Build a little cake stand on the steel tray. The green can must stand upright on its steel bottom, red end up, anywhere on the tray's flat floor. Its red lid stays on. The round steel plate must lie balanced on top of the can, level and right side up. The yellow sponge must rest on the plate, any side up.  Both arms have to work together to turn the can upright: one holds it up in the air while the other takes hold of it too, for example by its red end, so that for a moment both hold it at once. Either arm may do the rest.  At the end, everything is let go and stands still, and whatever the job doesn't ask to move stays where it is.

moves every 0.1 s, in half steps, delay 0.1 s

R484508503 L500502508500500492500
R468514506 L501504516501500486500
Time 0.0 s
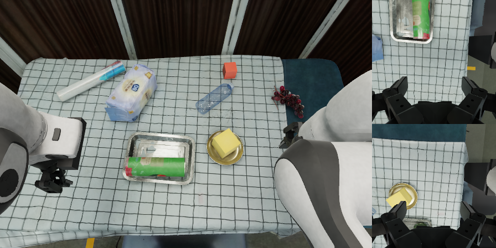C566 R561637281500600499501499400085e562551164 L433635283499600501500501400085e437551164

R429532513 L502508532501500470500
R395548519 L504512548500502458500
R363568523 L503518564501504446500
R347582527 L504522578499504438500
R338588530 L504526586499504434500
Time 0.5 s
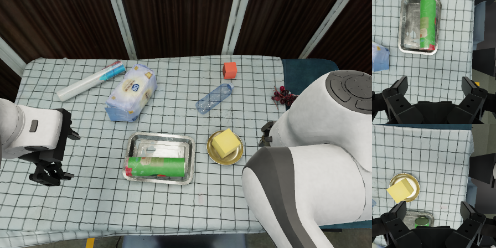C566 R547641284500600501502501400085e562549169 L434635288521598504501503400085e434549169

R336590530496504502500 L502528592497504434500
R336588532496506502500 L499528594499504434500
R334586536496506502500 L500526592497506436500
R334588538496506504500 L500524582497506440500
R334594540494506504500 L500522576499508446500
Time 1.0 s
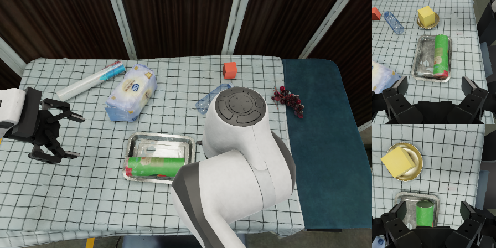C566 R518655288502600502502502400085e558544186 L434638301561579506503505400085e427544190

R340604538494506504500 L499520566498508456500
R348614539494504502500 L499518558498506464500
R368620536494504502500 L500514544499506474500
R382624532494504502500 L500510534499506480500
R407612528494504502500 L501506522501506488500
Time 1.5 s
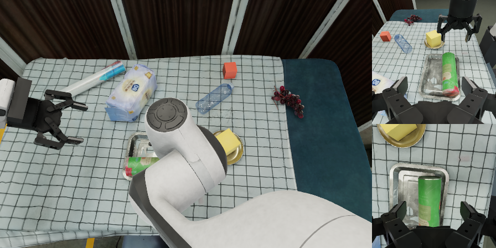C566 R492672293501600502501502400085e550544212 L434641311579561505503504400085e427544211

R423598524496504502500 L501504514500504492500
R441574519 L500502508500504494500
R455554516 L502500504500504494500
R471532513
R483520511
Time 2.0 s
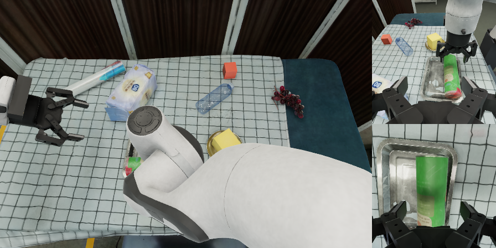C566 R480686295500600500501500400085e546550231 L434641313581559504502504400085e427544216

R492512510 L500504504
R494510508 L500504502
R496510506 L500504502
R496512504
R496512504
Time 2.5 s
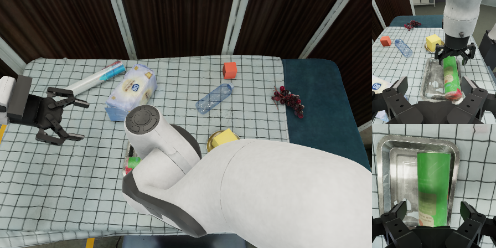C566 R479686296500600500500500400085e545550232 L434642313582557503501504400085e428545218

R496510502
R496506502
hold
hold
hold
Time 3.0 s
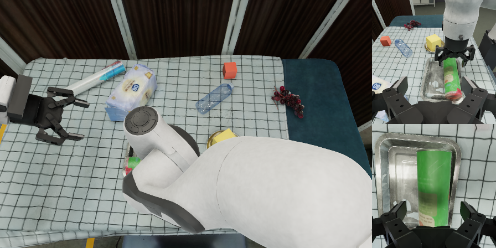C566 R479688297500600500499500400085e544551234 L434642313582557503501504400085e428545218

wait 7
R506514498
R510532496
R510552496
R508568494
R504572494
R500566496
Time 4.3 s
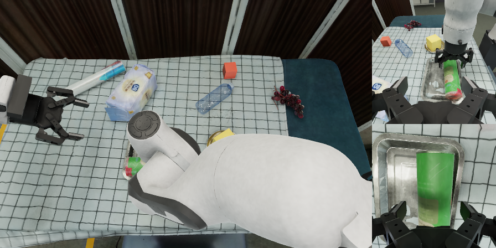C566 R480693297500600501500501400085e543553237 L434642313582557503501504400085e428545218

R498552498
R498538500
R496522502
R496512504
R494506506
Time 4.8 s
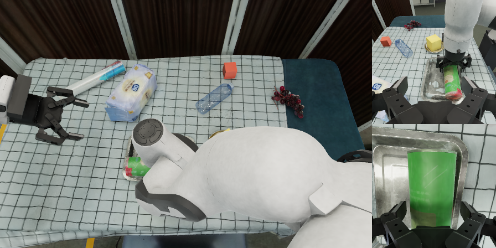C566 R480701296500600500500500400085e541556242 L434642313582557503501504400085e428545218

R496504506
R496504504
R498506502
R498504502498502500460
R500504500498502500460
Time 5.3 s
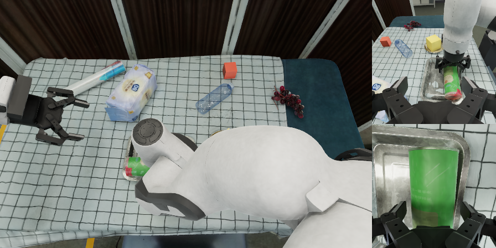C566 R480702296500600500499500400083e541557243 L435642313582557503501504400085e428545218

R500500500500502500460
R500500500500500500460
R500498498500500500460
R502498498500500500460
R502498498500500500460
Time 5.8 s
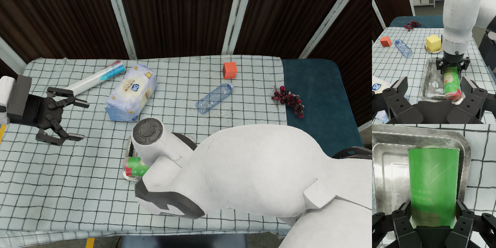C566 R480702296500600500499500400064e541557243 L435642313582557503501504400085e428545218

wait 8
R502480498
R502460498
R504418504496498504490
R506380506494496510490
R517376525483490527490 L514506501
R528386541476486541490 L528510501
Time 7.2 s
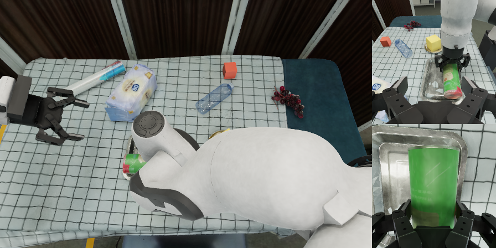C566 R478694298495600498498498400064e544554240 L435642313582557503501504400085e428545218

R536410552469482553490 L558520503
R535430558467480558490 L582528504
R523444555467478558490 L600530505
R507450552469478559490 L606532505
R492458544471482553490 L594526505
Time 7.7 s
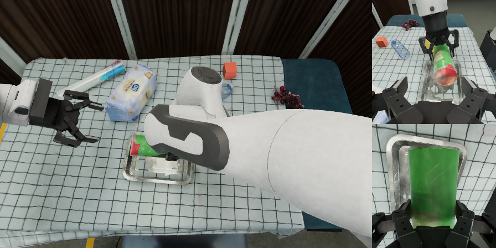C566 R487679307468592479509481402064e554551237 L445646313581558502500503400085e429544217

R482464539476484547490 L578522504
R477470529480486537490 L556514505
R475474521486488531490 L540508504
R473478513491492524490 L524502505
R474480507493494518490 L516498505
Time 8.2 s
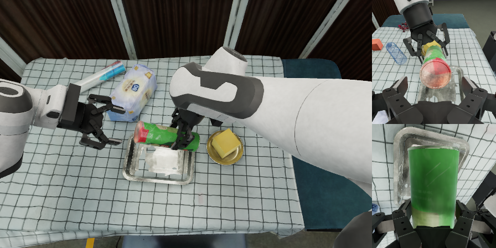C566 R489675313452581467519473406064e559555245 L457651313581558502500503400085e431544218

R476480503495494514490 L510496506
R478480501495494512490 L510496506
R482482501497496512490 L510496506
R484482501497496512490 L510496504
R488486503498496510490 L508498504
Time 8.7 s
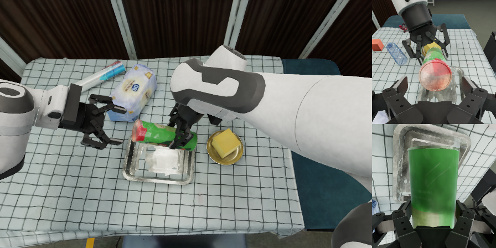C566 R487674313450579465521472406064e560556246 L458651313582558502501503400085e431544218

R494492504498498506490 L506498502
R496498502
R498500500
hold
hold
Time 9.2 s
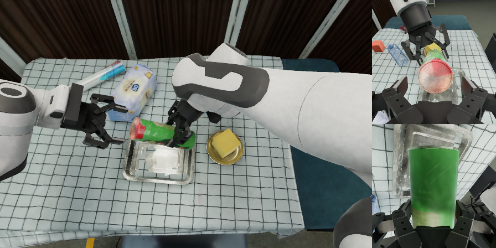C566 R486673314447577463523472407064e561556247 L459650314582557503501504400085e431544217

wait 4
L510512498
L522524497500500502500
L536536498
L548542500
L548540502
L542540504
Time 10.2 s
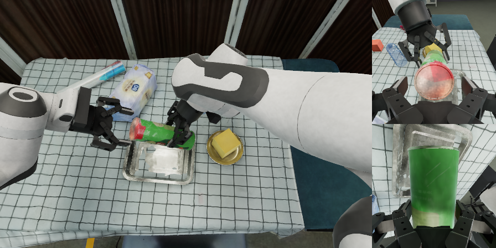C566 R486673313447577463524472407064e561557247 L464654313582558504503503400085e432544218

L530536505
L522532507
L512526507
L506520506
L502516506
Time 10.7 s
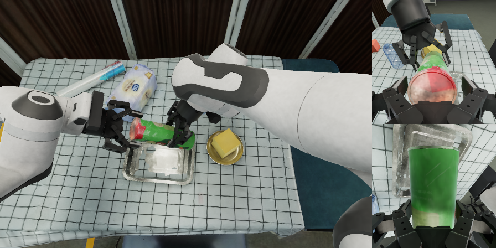C566 R486673313447577463524472407064e561557247 L469657313582558504503503400085e434545219

L502514508
L502514506
L502512506
L500510506500502500460
L500504508500502500460
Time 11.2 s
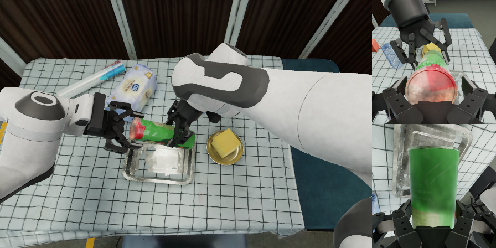C566 R486672314447577464524472407064e561556247 L469659313581558503502504400083e434545221

L498500508500500500460
L498496506500500500460
L498496502500500500460
L498496502498500500460
L498498500498500500460
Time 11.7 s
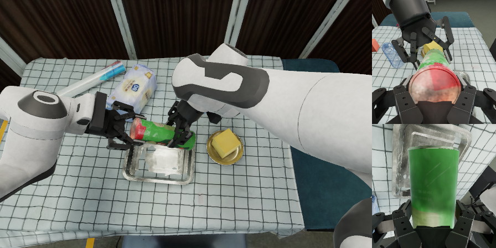C566 R486673313447577463523472407064e561556247 L470659314581558503501504400064e435545222

hold
hold
hold
hold
hold
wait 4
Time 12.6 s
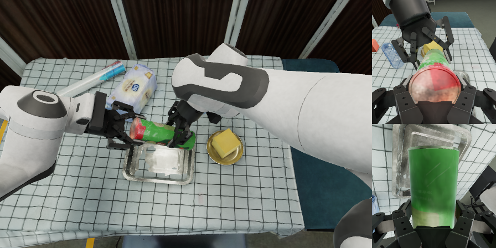C566 R486672313448577463523472407064e561556247 L469659314581558503501504400064e435545222

hold
R500502502500500500521
R500500502500500500521
R500500502500500500521
R502500502500500500514
R512486509500500500506
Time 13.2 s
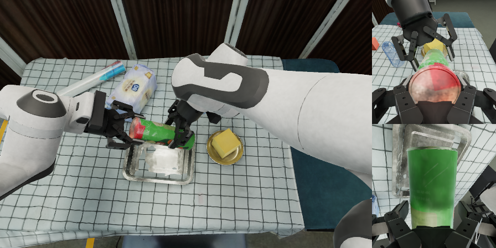C566 R486672313447577464523472407078e561556247 L469659314581558503502502400064e435545222

R521472515 L502498498
R543440530 L504496496504502506490
R564412543 L508496494503502514490
R599408555494508496493 L514492491502502532490
R627416560486516491493 L521486487502500546490
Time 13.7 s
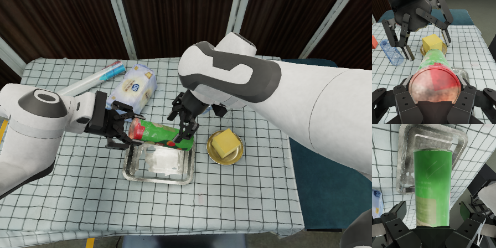C566 R490666316447577464523472407085e561555245 L468660314580560502501502400064e435545222

R654466551477530485483 L529476481501498558490
R666514544467542480487 L533470474503498564490
R669552534459548478478 L532472467505498564490
R665570530455550476486 L528474467505496562490
R661574534455552476474 L522480469505496556490
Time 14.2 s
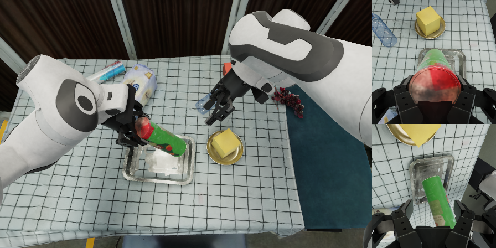C566 R520658326446577466496457410061e568554242 L472658313548588498498499400064e436543212

R658574538455552478482 L517484471505496552490
R658574540455554478478 L513488475506496548490
R660574540453554478486 L511490479506498544490
R643590533453552478476 L509494484506498540490
R627606524455550478485 L509496486504498536490
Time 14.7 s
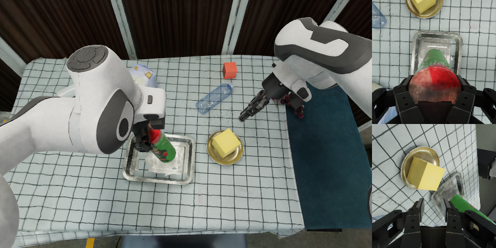C566 R550670331444576466458439433026e576560250 L476657309515599498499499400064e438543207

R566624505463538482491 L504512490503498526490
R515634489471526487500 L502530494501498518490
R477624485481516489500 L500542498500500510490
R461610484488510491500 L498550500
R467582486494506494500 L500544502
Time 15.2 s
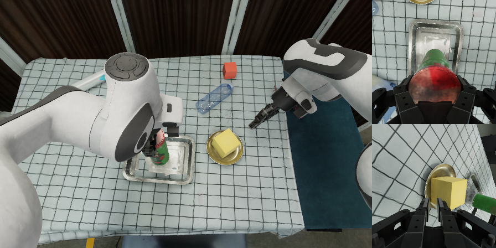C566 R559689330442573464440432458014e581569258 L477660307500600499500499400064e440543208

R476558491496504496500 L502536504
R490534498 L504524502
R500522502 L504512502
R502518504 L504506500
R502518504 L504502500
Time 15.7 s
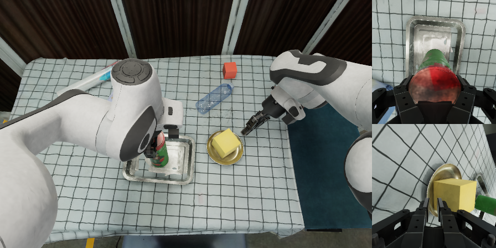C566 R555696328443574463438432460014e580571261 L477665307499600497500497400064e441543212

R502518504 L504502500
R502518504 L504502500
R502516504 L502502498
R502514502 L500502496
R500510502 L498500496
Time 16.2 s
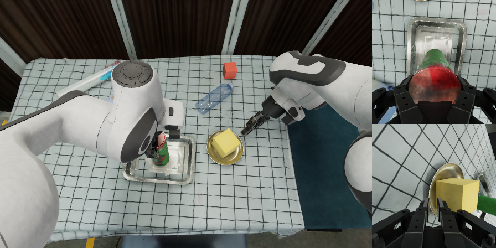C566 R555697328444574464437433460014e580571261 L477665308499600499499499400064e441543212

R500504502 L498498496
L498496498
R500496504 L498496498
R500496504 L500494498
R500496504 L500496498
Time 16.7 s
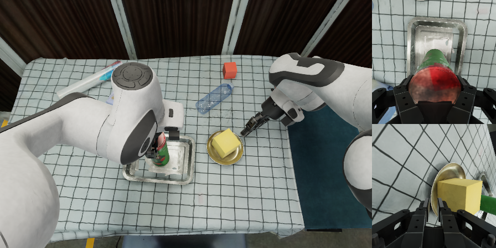C566 R555699328443574464437433461014e580572261 L477666307499600500499500400064e441543212

R500496502
hold
hold
hold
hold
R494510494 L500500500500500500521
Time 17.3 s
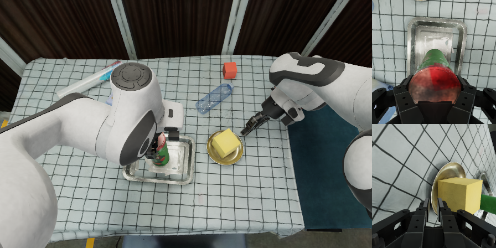C566 R555698328443574464437433461014e580572262 L477665307499600500499500400064e441543211

R489524487 L500500500500500500521
R485532485 L500500500500500500521
R483538481 L500500500500500500514
R481536483 L500482500500500500505
R481534483 L500466498
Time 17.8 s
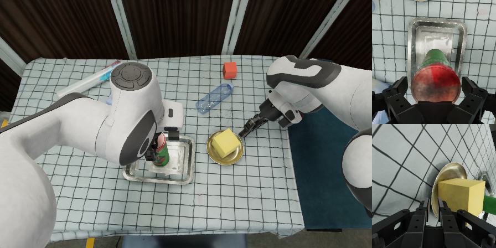C566 R554701327443574464437432461014e580573262 L477665307499600500499500400085e441543211

R483528485 L500428498
R485526487 L500394496
R488520489 L470374497
R492514492 L442366497
R494510494 L392396493
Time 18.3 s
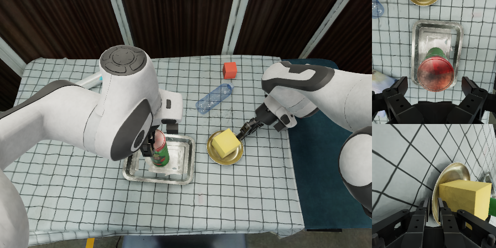C566 R551704325443573463437432462014e580574263 L477654307499600501499501400085e439542204

R496510496 L356430491
R496508496504498498486 L336458488494502498500
R496508496504498498486 L333476484494504498500
R498508494502498498490 L349486481494506498500
R500506494 L367486480494506498500
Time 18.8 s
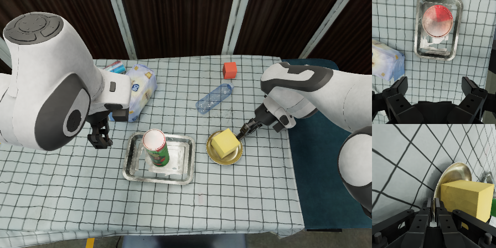C566 R551705325443574464438432461004e580574263 L449638307498600502502502400085e433543191

R502506494 L395488481496506498500
R502506494 L415488484496506498500
R502506494 L441492487496508498500
R502506494 L459496488496508498500
R504506494 L478500491496508498500
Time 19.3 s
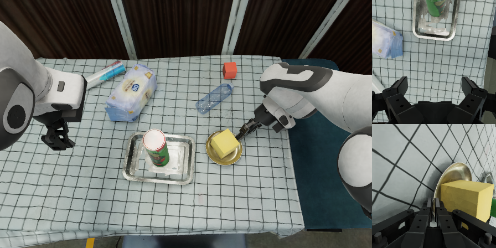C566 R550705325443574464438432460004e580574263 L429635306498600502502502400085e431543187

R504506496 L490500492494506498500
R504506496 L496502492494506498500
R504506496 L496502494496506498500
R504506496 L496502494496506498500
R504506496 L496502496496506498500
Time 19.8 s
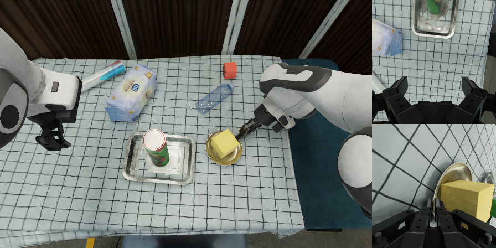C566 R550705325443574464438433460004e579573263 L428635305498600502502502400085e431544187

R504506496 L496500496496504498500
R504506496
R504506496
R504506496 L504498502
R504504496 L506498504
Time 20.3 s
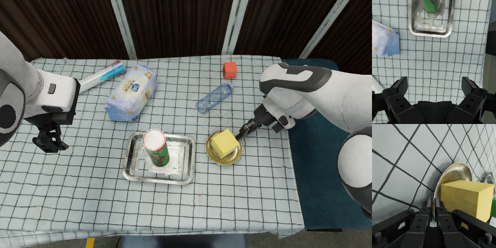C566 R550705325443574464437433460004e579573263 L427636304499600500500500400085e431544187

R504504496 L506498504
R504504496 L506498504
R504504496 L504498504
R504504496 L504500502
R504504496
R504504496
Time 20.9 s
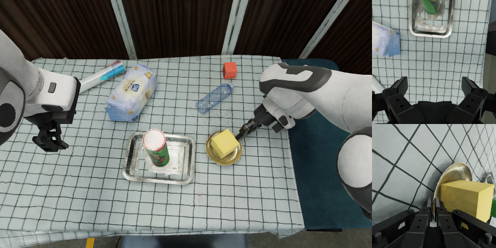C566 R550705325443574464437433460004e579573263 L427635304499600500499500400085e431544187

R504504496
R504486496498500502496
R504466496496500504496
R498428496494500508496
R492388496494500510496
R472348493494500510496
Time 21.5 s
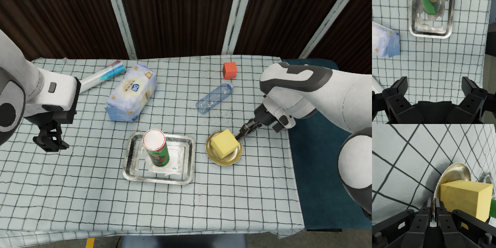C566 R550703325443574464438432460004e579572262 L427635304499600500499500400085e431544187

R456320492494502508496
R443306487494502506496
R433304483494502504496
R427308478494502502496
R429314475494502502496
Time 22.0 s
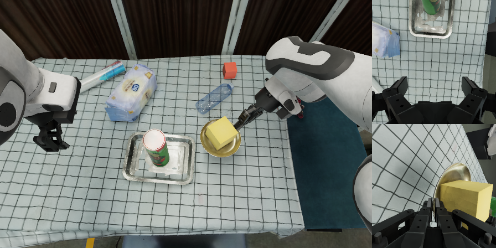C566 R542677325441572463440430460004e574561252 L427635304499600500499500400085e431544188

R421328472494502502496
R413338470494502502496
R393372467492502502496
R376400464492502502496
R366440461492500502496
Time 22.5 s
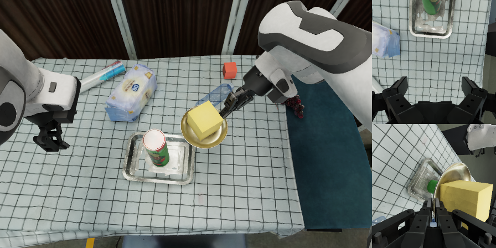C566 R525651323440572464440430460004e567552239 L427635304499600500500500400085e431544188

R362468461492500502496
R375488468494502500496
R389494475494504500496
R411492482494504500496
R426488488496504500496
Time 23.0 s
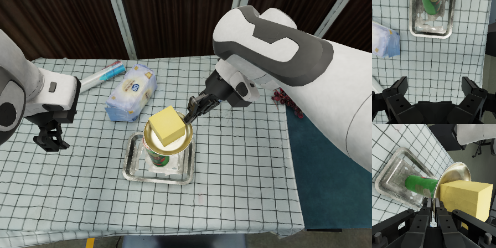C566 R500649317441571462441430460004e560550236 L427635304499600500500500400085e431544188

R448484494
R462484498496504502496
R478482501494504502496
R488480503494504502496
R492480504494502502496
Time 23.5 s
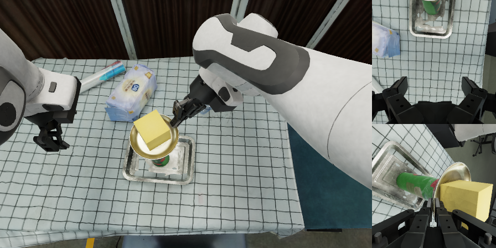C566 R492650315441572463440430460004e558550236 L427635304499600500500500400085e431544188

R492480504496502502496
R492480504
R492480504
R492480504
R494482504
R498484502
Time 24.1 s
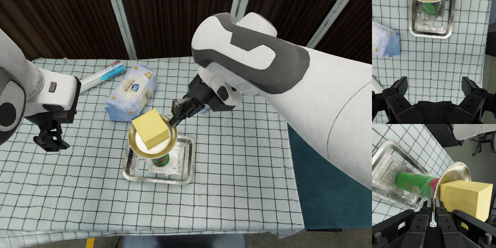C566 R492649315441571463440430461004e558550236 L427635304499600500500500400085e431544188

R502490500
R502494498
hold
hold
hold
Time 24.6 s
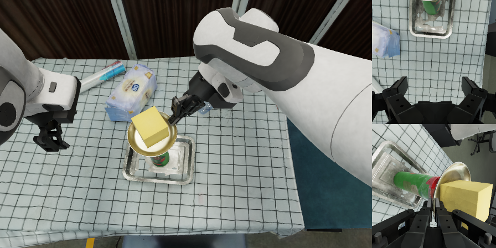C566 R491647316440571462440429462004e559550236 L427635304499600500500500400085e431544188

hold
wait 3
R502514502
R504526502
R506534502
R506538504504500498496
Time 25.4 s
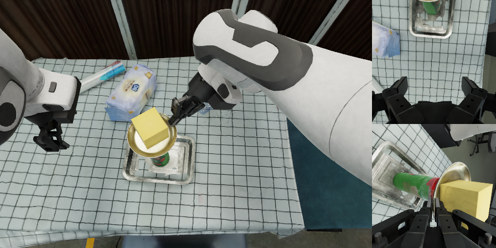C566 R491648315440570461441429463004e559550236 L427635304499600500500500400085e431544188

R506536504
R506532506508500498496
R506526502508498498496
R506520502508498498496
R506516500508498498496
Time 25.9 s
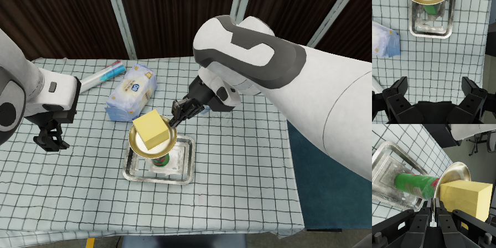C566 R491652316440569461441428464004e559551239 L427635304499600500500500400085e431544188

R506514502508498498496
R506512502508498496496
R506512502508500496496
R506512498506500496496
R506508496
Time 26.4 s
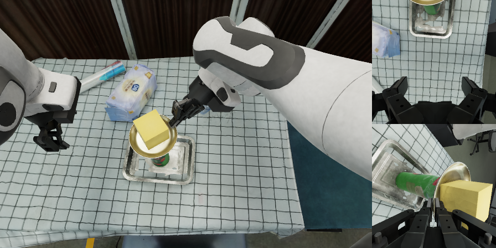C566 R491653317440570462440429463004e559552239 L427635304499600500500500400085e431544188

R504504494
R504500496
R506496498
R506496498
R506496498
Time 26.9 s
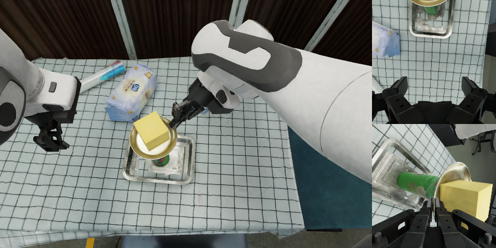C566 R491654316440571463440429462004e559551239 L427635304499600500500500400085e431544188

R504498498
hold
hold
hold
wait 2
R498500500500500502516
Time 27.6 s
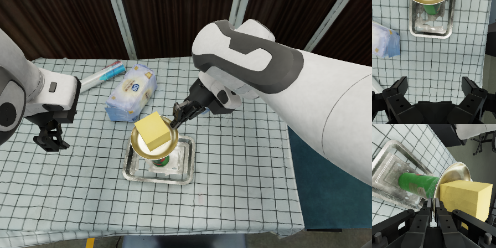C566 R492654316441572463440430462004e559551238 L427635304499600500500500400085e431544188

R498500500500500502516
R500500500500500502515
R500498502500500502507
R504492504
R508486506
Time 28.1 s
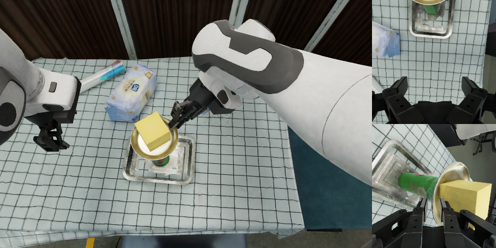C566 R492654316441572463440430462020e559551238 L427635304499600500500500400085e431544188

R514478511
R517470513
R529452519
R541436524
R554418533498498500530
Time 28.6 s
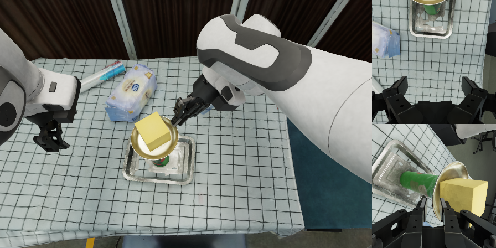C566 R495650318440572464439430462020e559550237 L427635304499600500500500400085e431544188

R564408539498498500530
R560412537496498500540
R552420535496500500540
R537442524494500500540
R525458517494500500536
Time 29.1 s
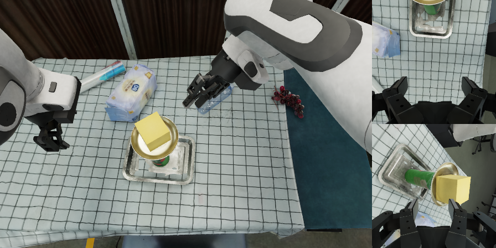C566 R505636324440572465440430460053e561550235 L427635304499600500500500400085e431544188

R514476509494498498528
R506488504494498498519
R504494504494498500511
R502496504
R502496504
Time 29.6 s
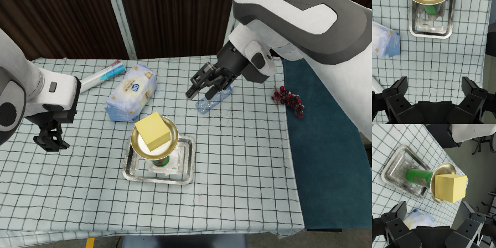C566 R508632325440572465440431460084e562550235 L427635304499600500500500400085e431544188

R502496504
R502498506
R502500506
R500502506
hold
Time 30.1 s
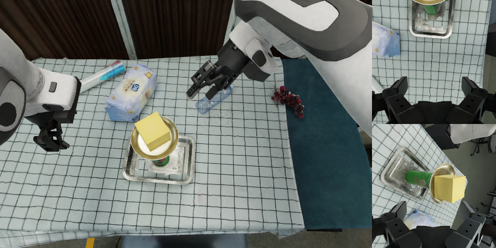C566 R508632326440571463440430461084e562550236 L427635304499600500500500400085e431544188

hold
R496498498
R498498496
R500498496
hold
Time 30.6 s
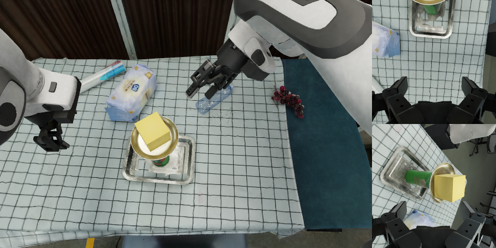C566 R508632326440571462441429462084e563551237 L427635304499600500500500400085e431544188

hold
hold
hold
hold
hold
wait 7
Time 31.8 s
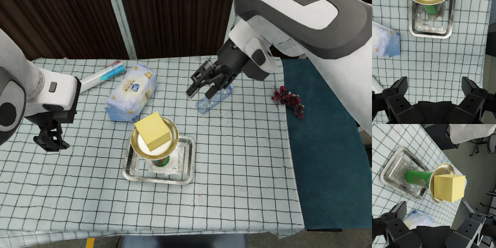C566 R508631326440571462440429462084e563551237 L427635304499600500500500400085e431544188

hold
hold
hold
hold
hold
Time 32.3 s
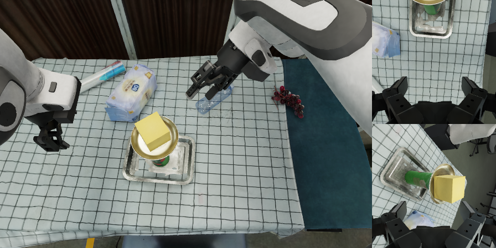C566 R508632325440571462440429462084e563550237 L427635304499600500500500400085e431544188

done
